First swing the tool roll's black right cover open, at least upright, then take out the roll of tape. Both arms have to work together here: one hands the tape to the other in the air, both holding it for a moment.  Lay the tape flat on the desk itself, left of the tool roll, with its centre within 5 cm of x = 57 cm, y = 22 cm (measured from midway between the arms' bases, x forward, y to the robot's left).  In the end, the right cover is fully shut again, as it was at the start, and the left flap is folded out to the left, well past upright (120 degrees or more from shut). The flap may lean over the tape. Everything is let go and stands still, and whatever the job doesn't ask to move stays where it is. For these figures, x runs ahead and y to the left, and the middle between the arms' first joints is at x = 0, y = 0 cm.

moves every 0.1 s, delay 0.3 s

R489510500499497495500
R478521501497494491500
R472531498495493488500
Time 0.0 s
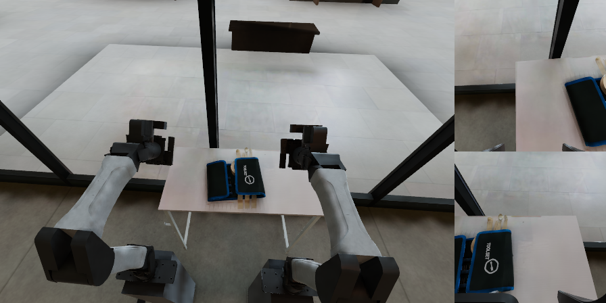C549 R561649362505566575600499494074 L437654369506570571599501490074

R474544494491494485500
R476547493490495483500
R479546494490495483500
R480550495490495482500
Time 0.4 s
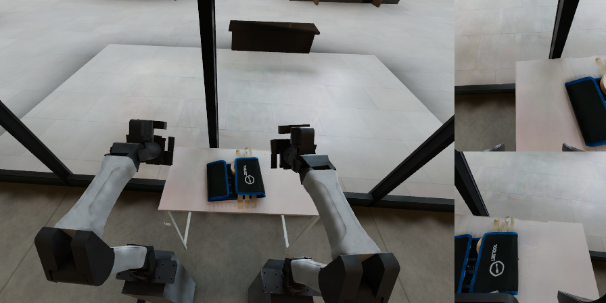C549 R551652364504564577600491503074 L437654369506570571599501490074

R480551495490495481500
R479550493490494481500
R480550493490494481500
R480549493490494480500
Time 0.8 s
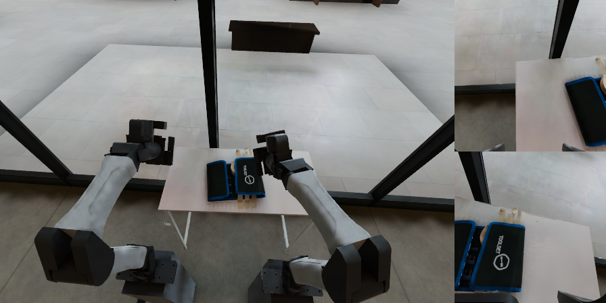C549 R540661364507566575597477511074 L437654369506570571599501490074

R481547492490494480500
R480548492491494480500
R480546493492494480500
R481545492492494480500
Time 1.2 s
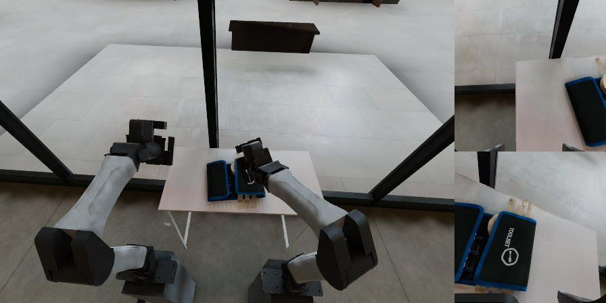C549 R530672364511569572591464521074 L437654369506570571599501490074

R481544493492493480500
R479540496493493481500
R478535498495493482500
R480535503496493483500
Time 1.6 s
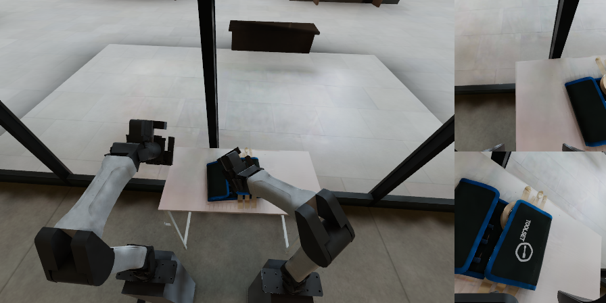C549 R521684363517571569582451531074 L437654369506570571599501490074

R484538506497492484500
R491533505497494486500
R505534505496495489500
R513534509497497492500
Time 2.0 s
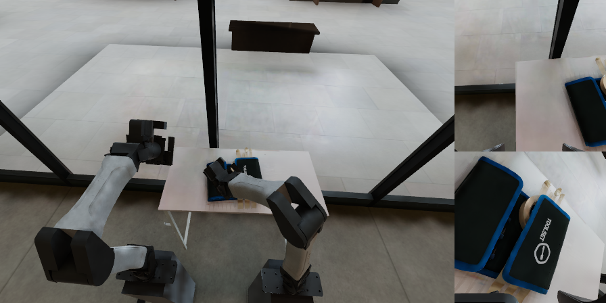C549 R513695364521570568571441538074 L437654369506570571599501490074

R522536510497498493500
R534544505494499491500
R536539498492499491500
R531531494491498491500
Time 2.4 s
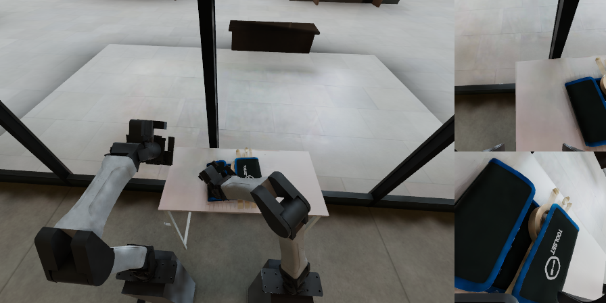C549 R510701370521567571568438538074 L437654369506570571599501490074

R521516492491497494500 L512508498499501504500
R518507492492497495500 L524517497498502508500
R519501492493498495500 L532524495497502510500
R524487494494497498500 L530535493495500511500
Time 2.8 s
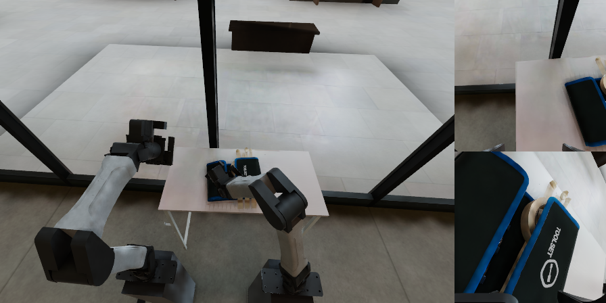C549 R517706373523567570567437539074 L438654369506570571599502489074

R530475496495497499500 L526545492492498513500
R533469497496496500500 L524549491491497514500
R539472498497496501500 L523548490492496515500
R543478497496495501500 L524545490493496515500
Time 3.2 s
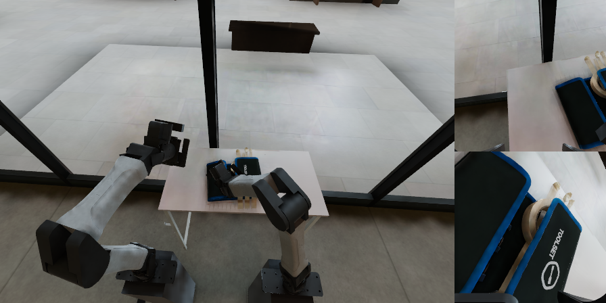C549 R518702373517571569568441543074 L452656369506569573597512481074

R543484495494495501500 L523544491494496515500
R544491493493494501500 L523544492494497515500
R543496492493492503500 L524540493496497515500
R540498491493491504500 L525535494497498514500
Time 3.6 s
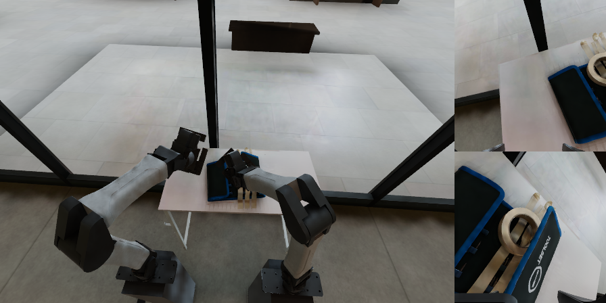C549 R527687377510569572572445543074 L463666368498573569594524477074

R539502490493490506500 L528530496498498513500
R537505490494489507500 L529526497499498512500
R535508489494488508500 L528527496499498512500
R533514489494488509500 L528529495498499513500
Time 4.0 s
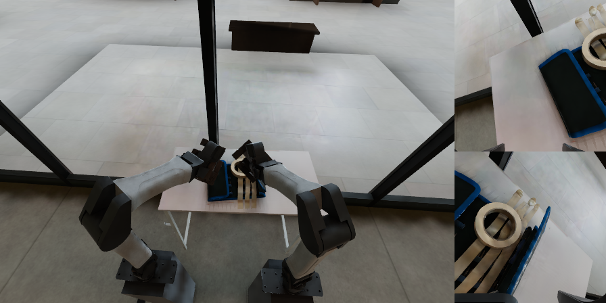C549 R542681379504570571574450545074 L474677365489575566590536474074

R531518490494487510500 L529530495498499513500
R529521490494487510500 L529529495498500513500
R523523490495488509500 L530530495499500513500
R517525491495488509500 L530531495499500513500
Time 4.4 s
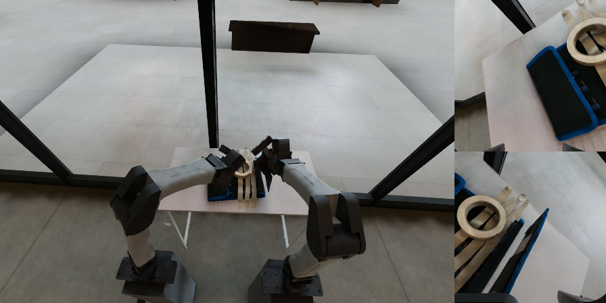C549 R557679381494570571576457548074 L485684365482574565584546470074

R513528492495489508500 L529531495499500513500
R505518492494491506500 L526535496499500513500
R497504492495493504500 L524538498499500513500
R493495495496495503500 L517535498499500511500
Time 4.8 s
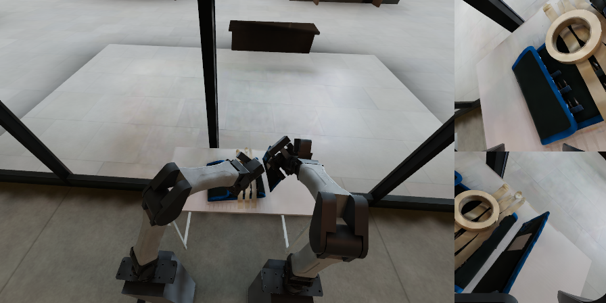C549 R567681380484569571576463553074 L497692364475573563576556466074

R496486500499497501500 L500538502499500508500
R497483500 L486539506500499506500
R497485499 L475539508499499506500
R498486499 L461543505496499510500
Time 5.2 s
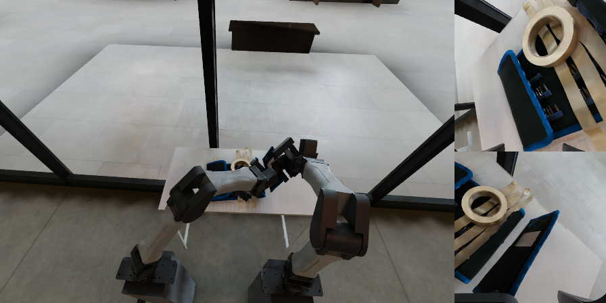C549 R566680379479572567575469558074 L505701364470571563570562464074

R498489499 L459535504495499511500
R498493498 L464525502495500510500
R487498495500498503500 L468504500495503507500
R477501492500497506500 L468487498495505504500
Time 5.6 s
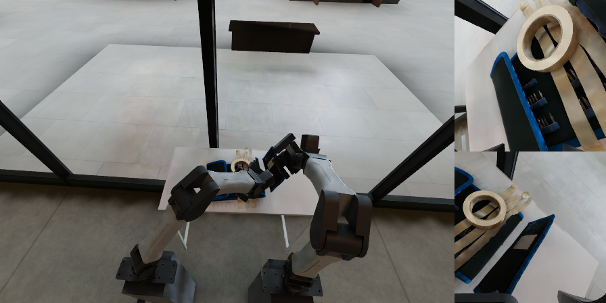C549 R567676379479572566575469558074 L501708368470570565572561467074

R470504490500497507500 L464474500495506500500
R467509487499497509500 L462466503495508497500
R470516483496498509500 L458471503494508498500
R472519483495499509500 L452483501493510500500
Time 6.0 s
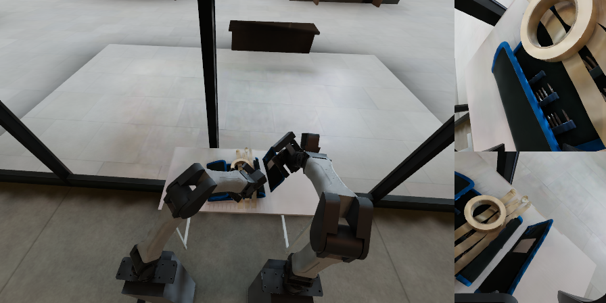C549 R563673380477569569575468558074 L495706369473572564571560463074

R471518484496498509500 L449494498492511499500
R471517484496498508500 L449500495491512500500
R471518483496498508500 L447508493490513500500
R471519484496498509500 L449516492490515498500
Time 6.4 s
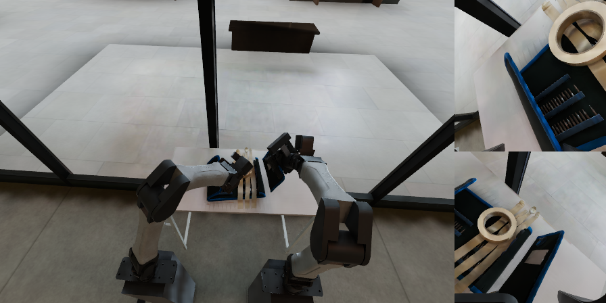C549 R556674378471566569576472559074 L485695372484573566575553459074

R473520483495499509500 L452520489489515497500
R474522484495499509500 L457529487489516496500
R474524485495498509500 L463536487489517495500
R475525485495498509500 L468539486489516495500
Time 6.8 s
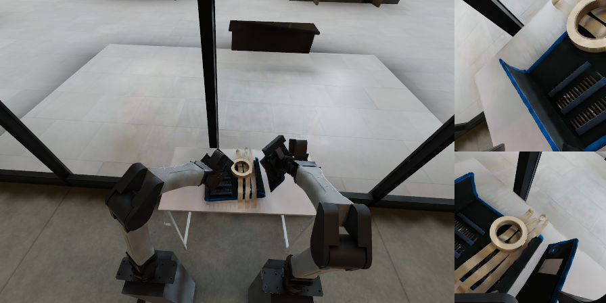C549 R548676377466563569577476560074 L469694374495576564574546451074

R474530485494498510492 L473544484489516495500
R473535485494498511492 L479546485490516493500
R474541486493497511495 L489522484491514495500
R477546485491497510500 L497501482490510498500
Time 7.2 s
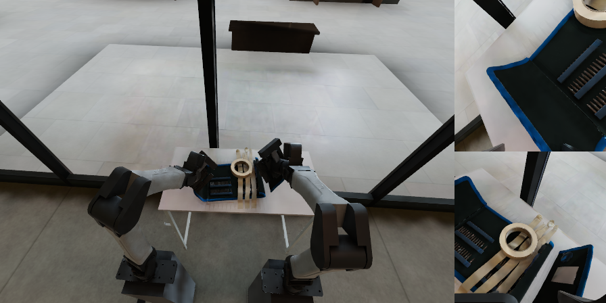C549 R542678376461559571578480560067 L457702375507579561572539442074

R481546484489497509500 L503490483492508499500
R482545484489497508496 L516476500497508495500
R483542486491497508495 L525470512499508492500
R483542485491497508500 L528473512498508492500
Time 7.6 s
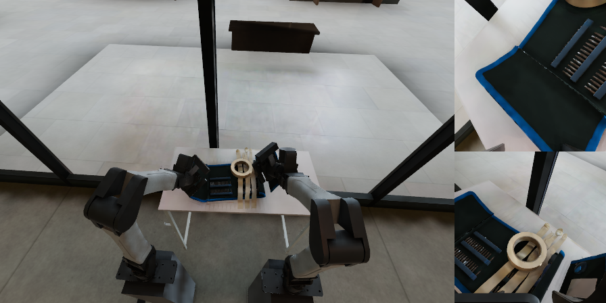C549 R536684377454554571578486561061 L454705371515584553567530433074

R486537482490498506500 L520485505497507494500
R487534482490498505500 L519494501496507494495
R488531484492498505500 L518500499494507495495
R489532485492498504500 L519501500494507495500
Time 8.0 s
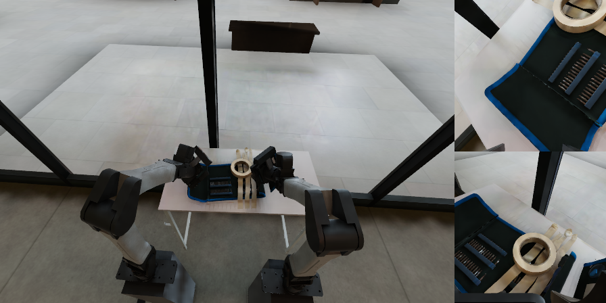C549 R533690378450551570578491562056 L460694377523581554566527430074

R490533482491498504500 L518503500494507496500
R491531482491498503500 L515506497493506497500
R491529483491498503500 L513508496493505498500
R491528483492498503500 L513508497494505498500
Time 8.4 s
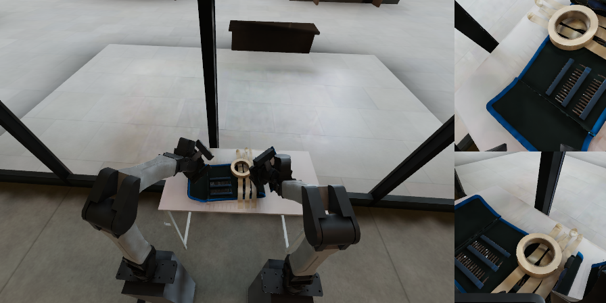C549 R531692378448549570578493562056 L464690379530580552564523427069

R492528483492498503500 L512508497494505498500
R492528482491498503500 L512509496494505498500
R492528482491498502500 L510509496494504499500
R493525483492498502500 L507511495495504500500
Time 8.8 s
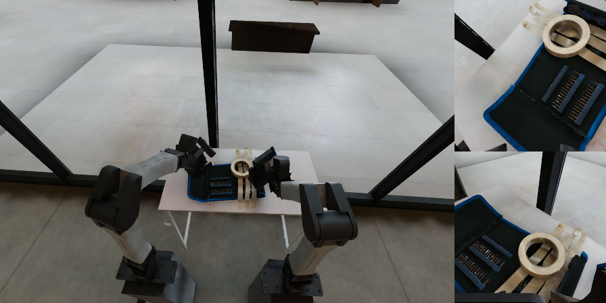C549 R530694379447548570578495562056 L467688380534580549563520425069

R494524483492498502500 L505512494495503500500
R495524483492498501500 L504513493495503500500
R495524482492498501500 L504513493495502500500
R495523483492498501500 L503513494495502501500
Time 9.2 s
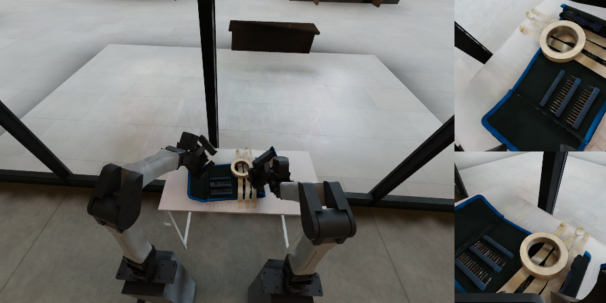C549 R530695379446548570578496563056 L469688381536580548562518423069

R496519486494499501500 L502511494496502501500
R497510492496499501500 L502506496
R498504496 L501502499
hold
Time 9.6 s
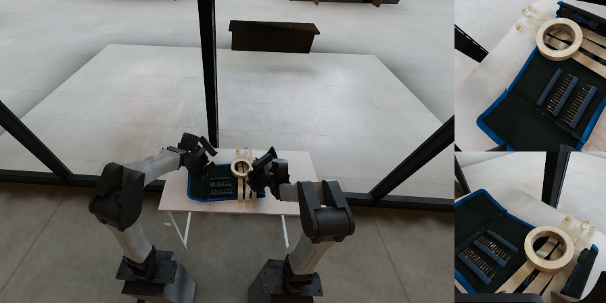C549 R529700375445551566577500564056 L469690380536582545561516422069

hold
hold
hold
R492503512500498500500 L506497503499502498500
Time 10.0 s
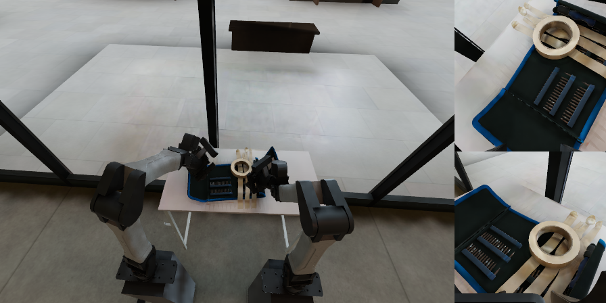C549 R528700374445552565577501564056 L470691380537582544560515421069

R483505524500496500500 L512493506498504496500
R480502531501496500500 L515490509498505494500
R479494539504496500500 L517487511498505493493
R478492543505496500500 L518487511498506493493
R481494539504496500500 L516489510498505493500
R480497538503496500500 L517489510498506493500
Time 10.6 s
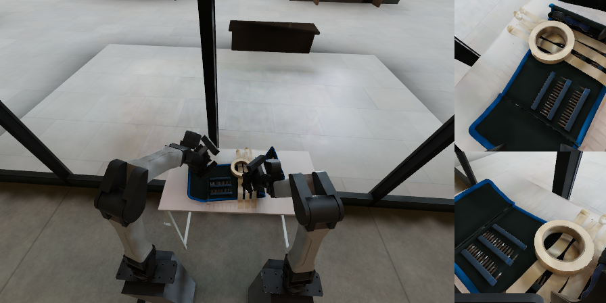C549 R522705379441554561573503568056 L473689382542582540557510419063

R480498538503496500500 L517489510498506493495
R480497537503496500500 L515489510498505493500
R484502529503496500500 L515489510498505493495
R489505523504497500500 L515489510498505493500
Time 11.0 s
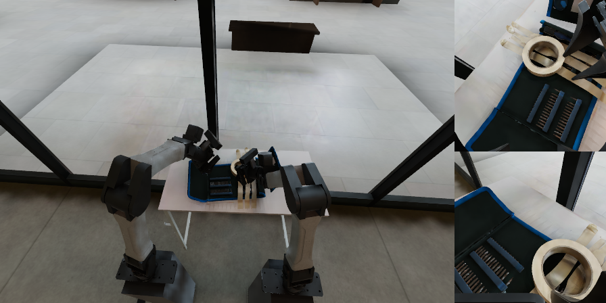C549 R515707390438553558570503571056 L479686385549580535552504415059

R493507518503498500500 L514490510498505494500
R494503516504499500500 L509492507498504495500
R495499516505499500500 L508493506499503495500
R496496516506499500500 L507494506499503496500
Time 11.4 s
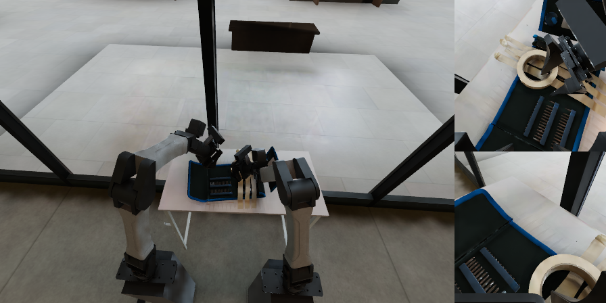C549 R511712394437555555568505573056 L484683388556577529548499412053

R497497516505500500500 L507494506499503496500
R498499514505500500500 L506494507499502497500
R497499514505500500500 L505494506499502497500
R498499514505500500500 L505494506499502497500
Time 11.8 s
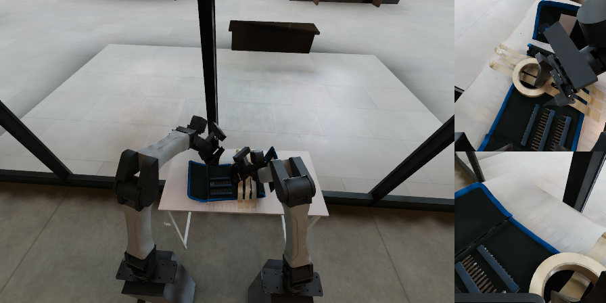C549 R510715395436554555567504574056 L487681389560576526544495410053

R498499513504500500500 L504496506499501497500
R498498512503500499500 L501498504
R499496510503500499500 L499499503
R499495510503500499500 L498499502
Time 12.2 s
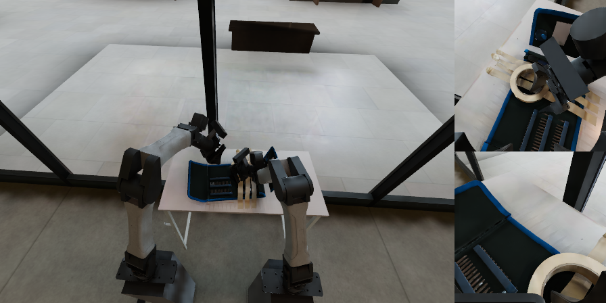C549 R510717396436553556567503574056 L490679390563574523542493409053

R500495510 L498499502
R500495510 L498499503
R500495508 L498500502
R501496506 L498500502
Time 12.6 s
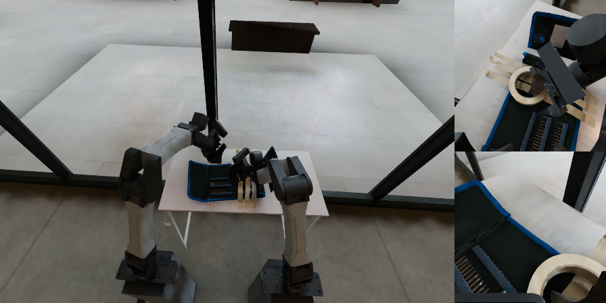C549 R509717397436553556567503574056 L490679390564574523541492409053

R501498504 L498500501
R501500502 L498500501
L498500501
L498500501
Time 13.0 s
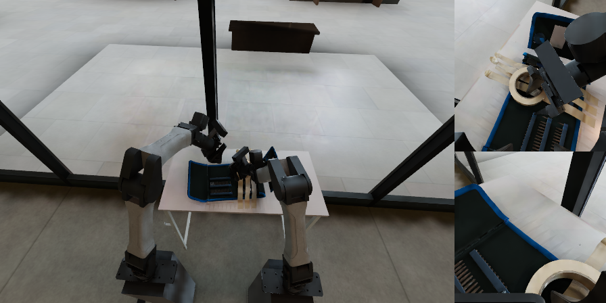C549 R509716399436552557567502574056 L490679391564573523541492409053

hold
hold
hold
hold
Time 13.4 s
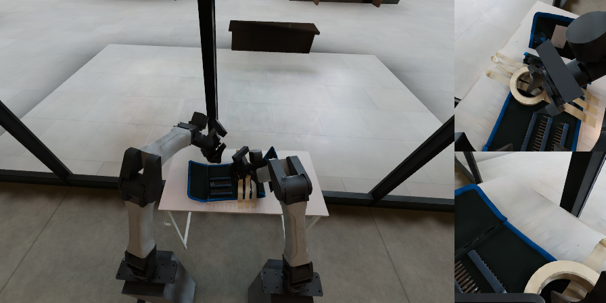C549 R509716399436552557567501574056 L490679391564573523541492409053

R500500500500500500460
R500500500500500500460
R500500500500500500468
R500500500500500501489
R500500500500500501490
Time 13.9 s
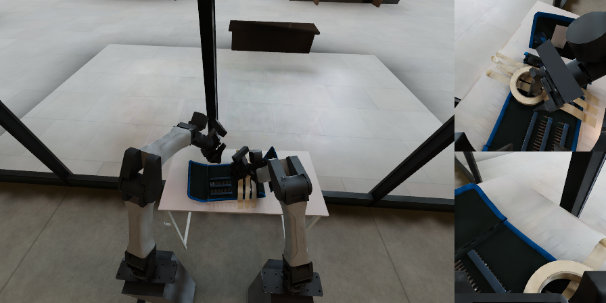C549 R509716399437552557567501574020 L490679391564573523541492409053

R500500500500500501490
R500500500500500501490
R492481496
R483462493
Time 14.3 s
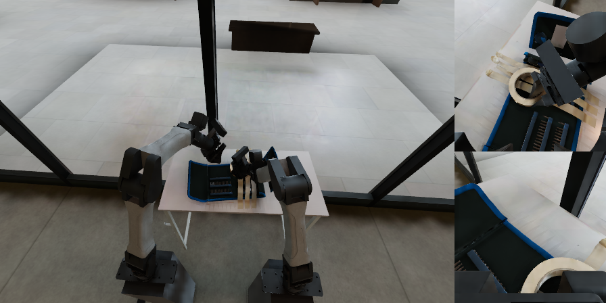C549 R509716399436552557567501574019 L490679391564573523541492409053

R478448480
R475435471503500502490
R480429465505501502490
R485434460504503501490
R493456472502503501490
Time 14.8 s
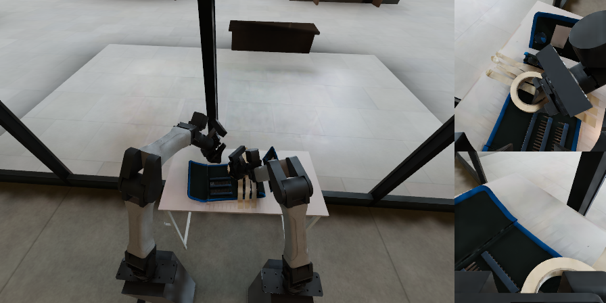C549 R503708393436555554565503576019 L490679391564573523541492409053

R498476485501503501490
R505491494500504500490
R506495494499503500490
R505494494
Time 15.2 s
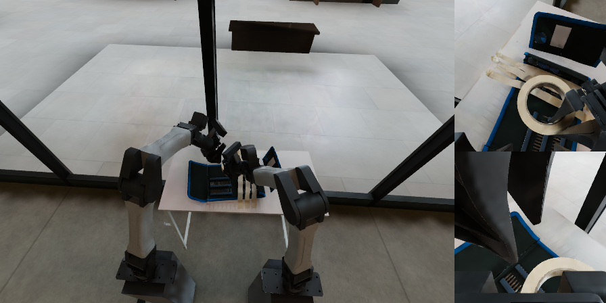C549 R498693385434552555565501576019 L490679391564573523541492409053

R504493495
R503492496
R502490499
R501492500
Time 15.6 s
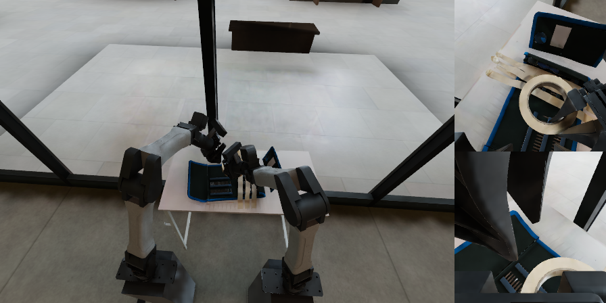C549 R499694383436554555566502575019 L490679391564573523541492409053

R501497500
hold
R501502500
hold
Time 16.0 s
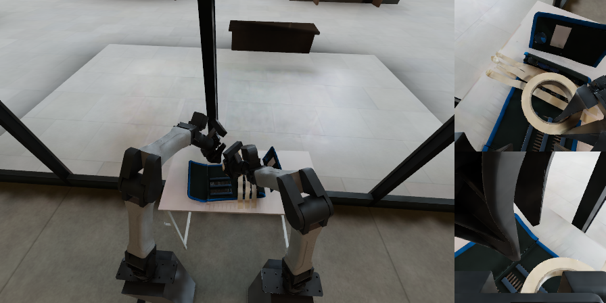C549 R499691383436552557567501574019 L490679391564573523541492409053

hold
L513503508501500500500
L526506515502500501500
L527508516
L532511515
L532510517503500502500
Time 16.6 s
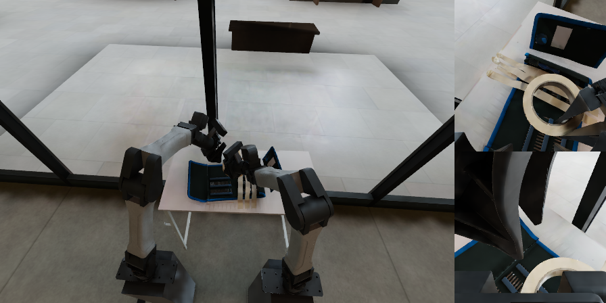C549 R499691383436552557567501574019 L492680394564573524542493410053

L527508517504499502500
L520513512503499502500
L514515509503499502500
L510516508
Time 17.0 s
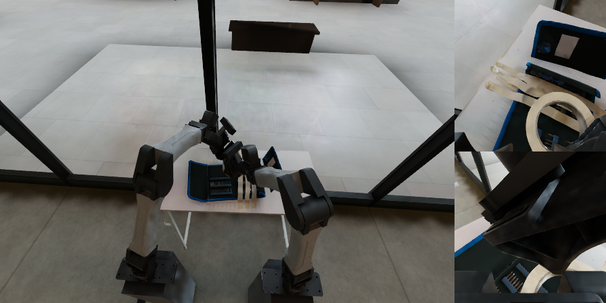C549 R499691383436552557567501574019 L501683398564573523541493409053

L508513505
L507511503
L507510502
L506512501
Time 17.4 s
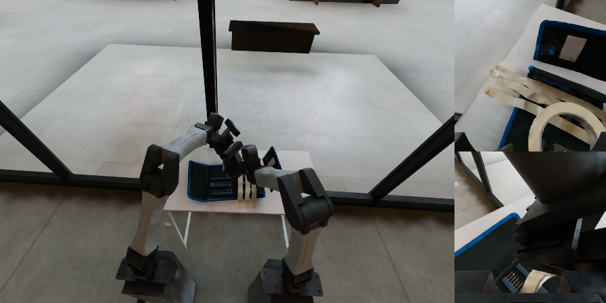C549 R499691383436552557567501574019 L504688401563574524541495409053

L505516499
L504519498
L504521496
L503520495498500502500
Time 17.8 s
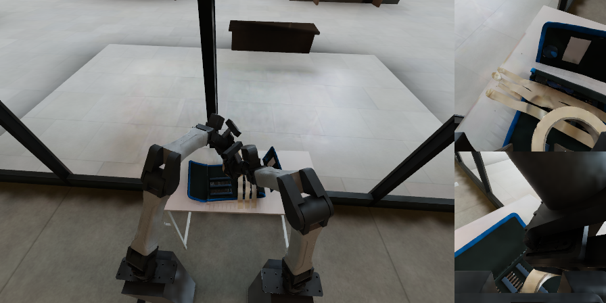C549 R499691383436552557567501574019 L505688402564572526541497409053

L502518493498500503500
L501517492497500503500
L501517492498500503500
L501516492498500503500
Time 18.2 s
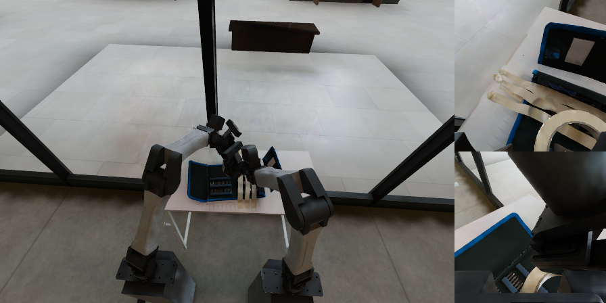C549 R499691383436552557567501574019 L506689403564572527542497409053

L501517492498500503500
L501513493498500502500
L500508497
L499504500
hold
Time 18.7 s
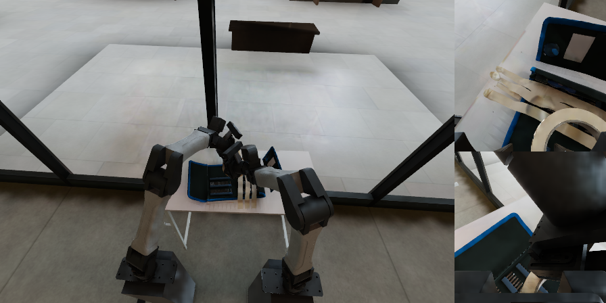C549 R499691383436552557567501574019 L506692401563573526541496409053

hold
hold
hold
L499500500499500500460
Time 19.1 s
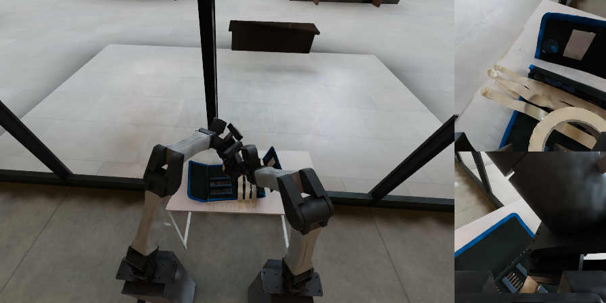C549 R499691383436552557567501574019 L506693401563573526542497409053

L499500500500500500460
L499499500500500500471
L498499502501500501490
L499498502501500500492
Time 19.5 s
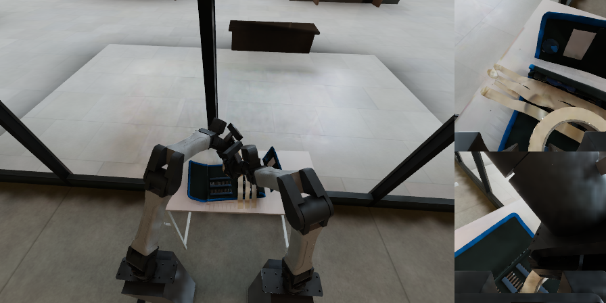C549 R499691383436552557567501574019 L507693400563573524541495409020

L499498502501500500492
L499498502501500500492
L499498502
L499498502
L499498501
L499498501
L499499501
L499499501
L499499501
L499498501
hold
L499499501
hold
L499498501
L499498501
L499498501
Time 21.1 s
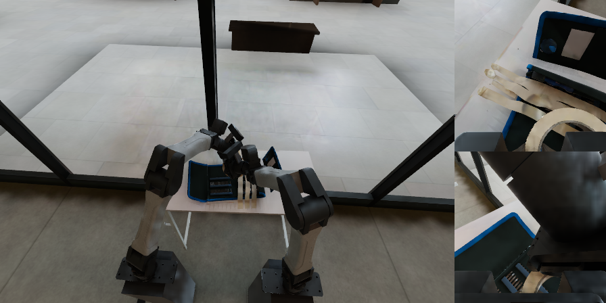C549 R499692383436552557567501574019 L507694400563574525542496409018

R500499500501500500522 L499498501
R500499500500500500522 L499498501
R500500500500500500516 L500498501
R502500501 L502497498
R502500502 L505497496
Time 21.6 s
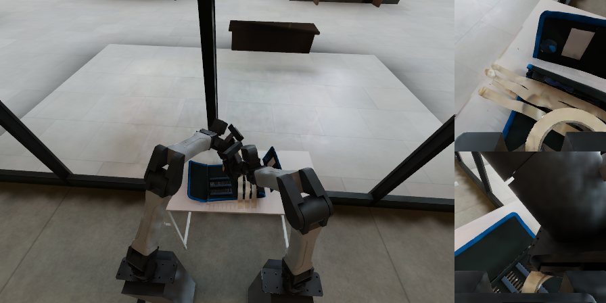C549 R499692383435552556566501575043 L506694401562574526541497409018

R503500502 L505497496
R503500502 L505498496
R506487499 L504498497
R509473496 L503498498
R520469492 L494498501
R531468490504501502500 L484497506
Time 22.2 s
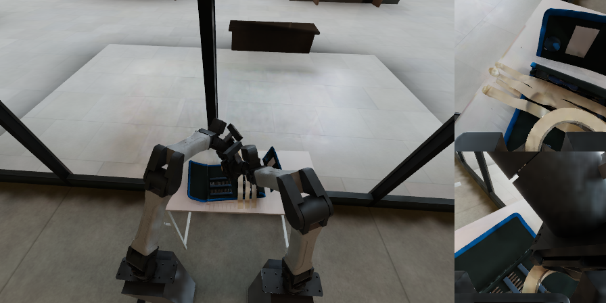C549 R499692382436553555566502575040 L505694402562574527542498409018

R536476490504501502500 L481497506499499499490
R539491481 L471497512500496500490
R537500475498497500500 L465497515500494500490
R536501474498496500500 L465496516500494500490
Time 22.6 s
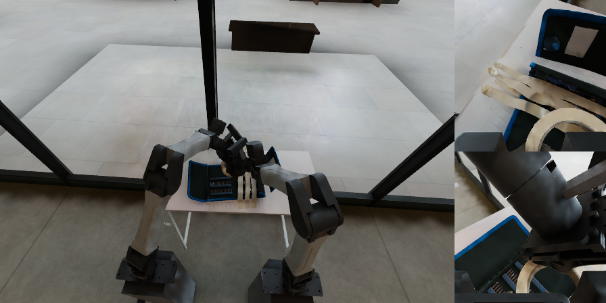C549 R507682382437551559568500573040 L504694402562574526543496410018

R536497475500496500500 L463493519501492500490
R536495476501496500500 L463492520501492500490
R534496476501496501500 L465492520501492500490
R534497476501496501500 L464492522502491500490
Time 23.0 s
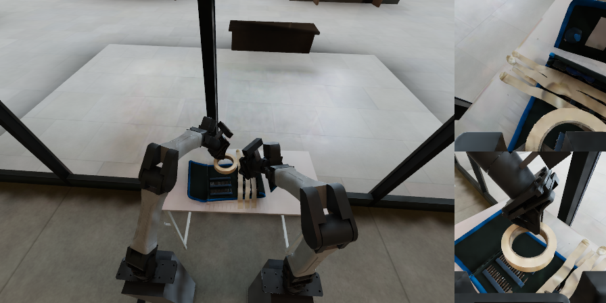C549 R521681377438553558569502572040 L492695408559574531551496414018

R534498475501496501500 L463491524502490500490
R532497476501496501500 L465491525502490500490
R532496477502495501500 L463491528502489500490
R533496477502495501500 L462492530502488501490
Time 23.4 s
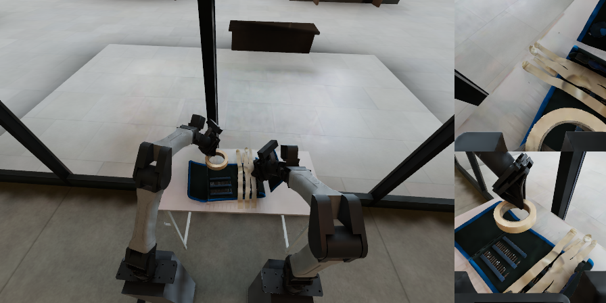C549 R534679372438553558570502572040 L481695413556575536558495419018

R532494480503495500500 L464496529501488501490
R533490484506495500500 L462503527500487501490
R534484488508495499500 L461507526499487501490
R534482492509495499500 L462507526499488501490
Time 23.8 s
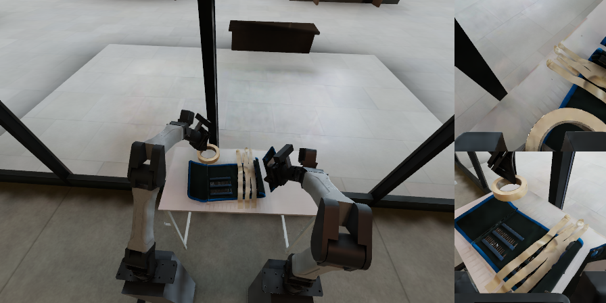C549 R547681365438555556570507571040 L469691420552573544567498426018

R536489497509495498500 L461505527499488501490
R538498500508495499500 L460503528500487501490
R536506501507496499500 L462503527500488501490
R534513506506496499500 L462510525500488501490
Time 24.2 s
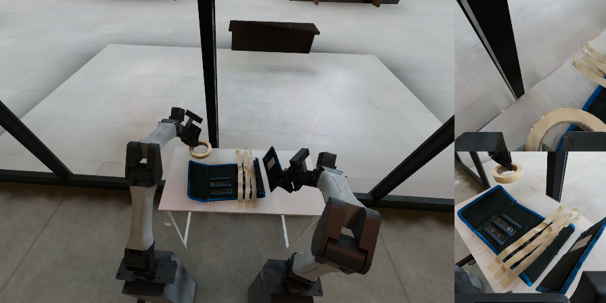C549 R559678360437554556569506572040 L458692427546573550575497434018

R532516511506496499500 L462517525499488501490
R530518513505496499500 L465521522499489501490
R519519521504497499500 L473532517499491501490
R508518531504497499500 L481540512499493501490
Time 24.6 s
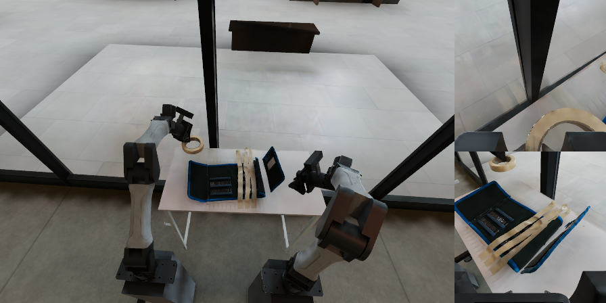C549 R571682361436553556568505573040 L446693434540573555582498443018

R502515533503498500500 L488542509499495501490
R493513532 L492548500496497500490
R489512528498500503500 L493552495494497500490
R489511525497501504500 L493549494494498500490
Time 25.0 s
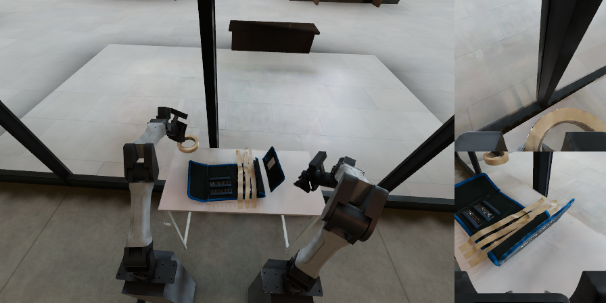C549 R578689370437552557567499574040 L440699440536571561586501448018

R491510519496502504500 L494542494495498501490
R493510515496502503500 L494535496496498501490
R495508510496501502500 L494528496496498501490
R496506506497501502500 L494528496496498501490
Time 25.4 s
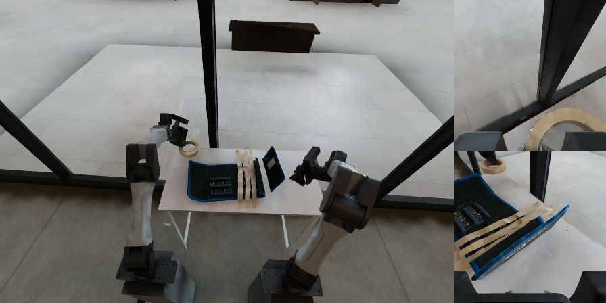C549 R575692379436551557566498575040 L440709439536572560586499449018

R497504503 L494529496496498501490
R497504502 L494531496496498501490
R497504501 L494532495495498501490
R497504501 L494532494495498501490
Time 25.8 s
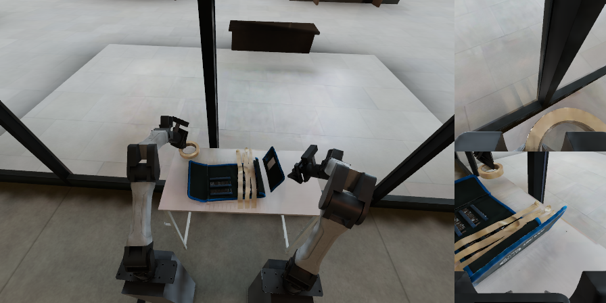C549 R575693381436551557567500575040 L440711440536572560586500449018

R497503501 L494530495496498500490
R499502501 L494526495496498500490
L494523495496498500490
L494522495496498500490
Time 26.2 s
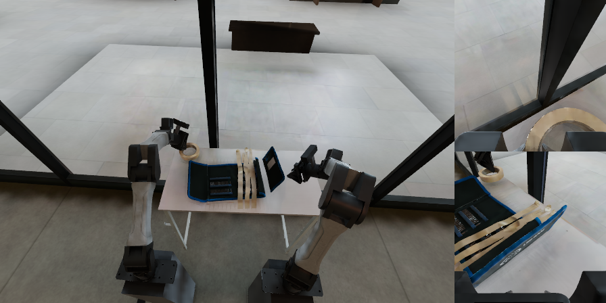C549 R574694381435551557567502574040 L440715440536572560586500449018

L494521495496498501490
L494521495496498501490
L494521495496498501490
L495518496497498500490
L496512497
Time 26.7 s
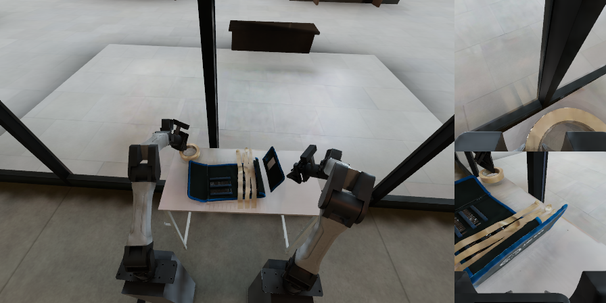C549 R574694381435551557567502574040 L440716440536572559586500449018

L498504499
L500498501
L500498501
L501498501
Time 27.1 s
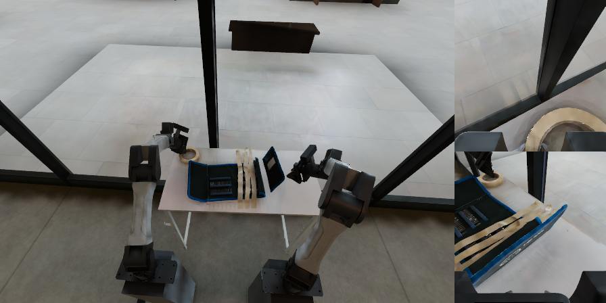C549 R574694381435551557567502574040 L438721438535574558587498451018

L501498501
L501498501
L501498500
L500498500
hold
L501498500
L500498500
R486495499 L501498500500500500529
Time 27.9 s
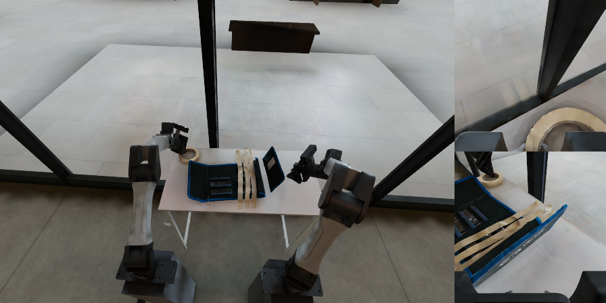C549 R574694381435551557567502574040 L438721438534574558587498451018

R472489498 L500498500500500500529
R463487494 L500498500500500500523
R456484487496501502500 L500491500
R457482488497502501500 L500485501
R461484487497503501500 L501481501
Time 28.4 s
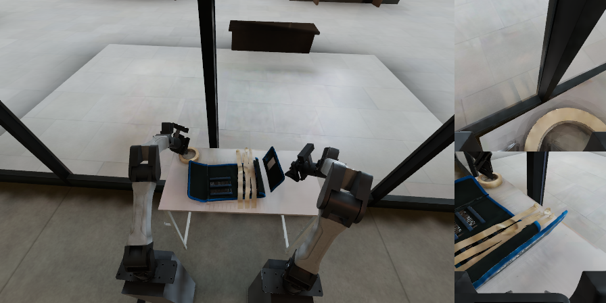C549 R568693383435551557566499576040 L438721438534574558587498451047

R458490487496502502500 L500469501
R457496486496503503500 L499458502
R459499485495503503500 L499451506504501500500
R459505484494503503500 L494443504507501500500
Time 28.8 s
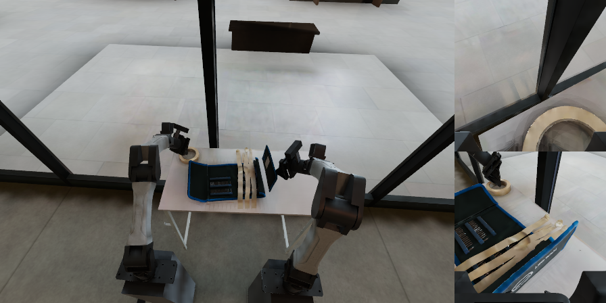C549 R556688383436551557565497576040 L438721436534576556587496451047

R460510485495503502500 L490437500509501500500
R464512485495503502500 L487440494508501500500
R466519484495503501500 L486449486506501500500
R468523485496504501500 L486461479503502501500
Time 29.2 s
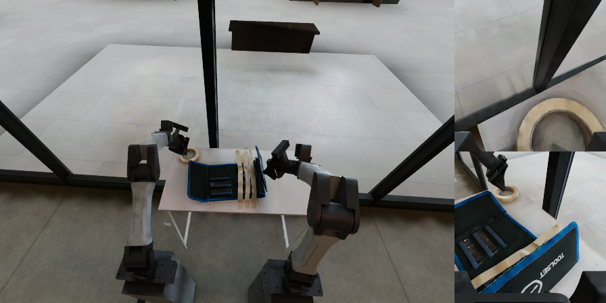C549 R542688382435550557565498576040 L437714434534577554587495452047

R472525485495504501500 L488470478502503501500
R475534484493503501500 L493476488503503501500
R478543485492503501500 L497480495503503500500
R484544483491503501500 L501483499503503500500
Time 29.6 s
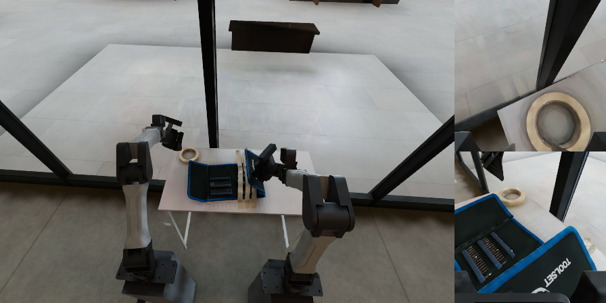C549 R530692382435548558565496576040 L432703428533576557588496453047

R489540481491503500500 L502485499503503500500
R494533484493503500500 L501485499503503500500
R496529487495502500500 L501485499503503500500
R497529485494502500500 L501484501503503501500
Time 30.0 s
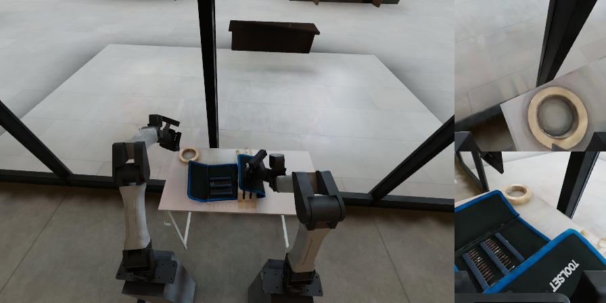C549 R523702381435549558566498575040 L431702427533575557588496453047

R501508483494501500500 L500489501502502501500
R505487482494501500500 L499495501
R505478485497500500500
R514463490
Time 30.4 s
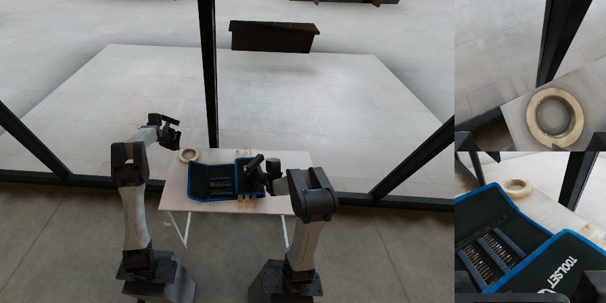C549 R522707380436550558567499574040 L432698427534574558587498451047

R520463487
R524466486
R517475490503499501500
R512480489503498501500 L500499502
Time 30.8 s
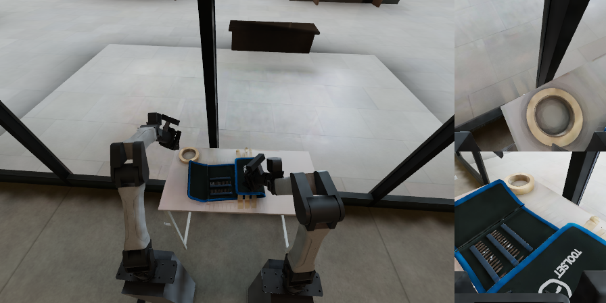C549 R525701376437554555567503574040 L432698426534574557587498450047

R511484488502498501500
R513481489503498501500 L500499502
R512481490503498500500
R509484491503498500500 L500499502
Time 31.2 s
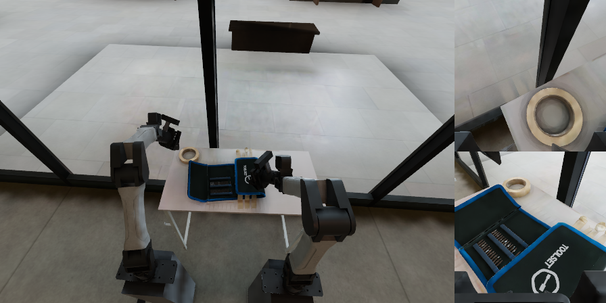C549 R530696374437554556568503573040 L432698426534574557587498450047

R507484493503498500500
R507484494504498500500
R508483495504498501500
R508482495504498501500 L500502500
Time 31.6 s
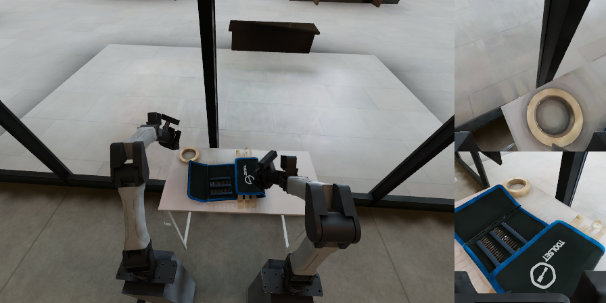C549 R533694372437554556568504573040 L432698427534574558587498450047

R507484496504499501500 L500502500
R504484498504499500500 L500502500
R503486499504499500500
R502487499504499500500 L500502500
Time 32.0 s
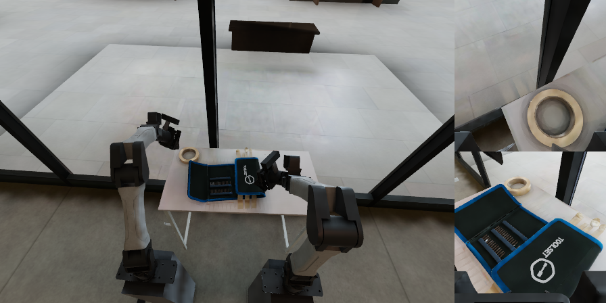C549 R535692370436554555568504574040 L432698427534574558587498450047

R502487500504499500500
R502488499504499500500
R502490499503499500500
R501495499
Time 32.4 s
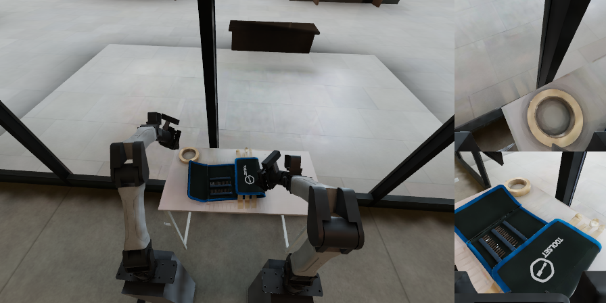C549 R535691370436553556567503574040 L432698427534574558587498450047

hold
hold
hold
hold
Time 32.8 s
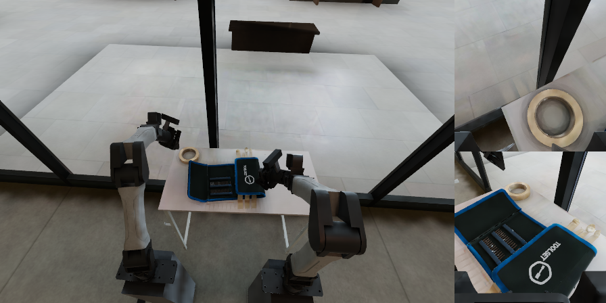C549 R536689370436552557567501574040 L432698427534574558587498450047

hold
hold
hold
hold
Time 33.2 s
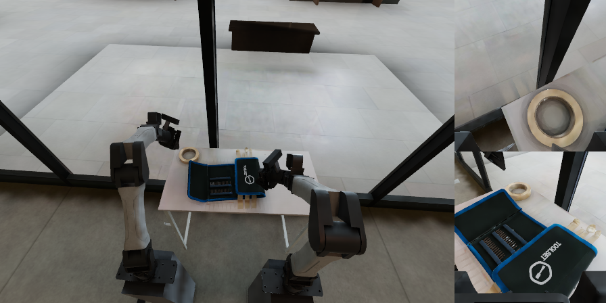C549 R536689370436552556567501575040 L432698427534574558587498450047

hold
hold
hold
hold
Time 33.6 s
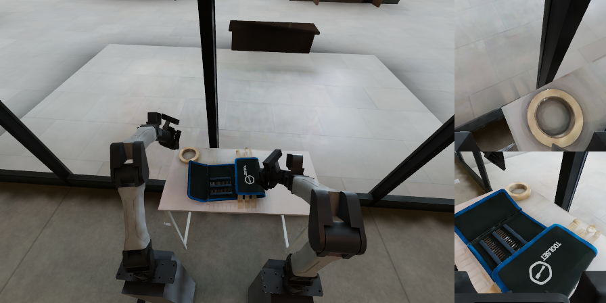C549 R536689370436552556567501575040 L432698427534574558587498450047

hold
hold
hold
hold
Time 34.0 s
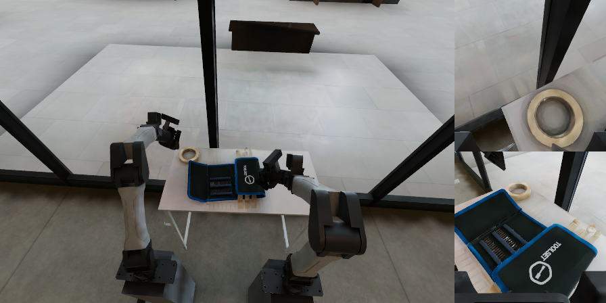C549 R536689370436552556567501575040 L432698427534574558587498450047

done
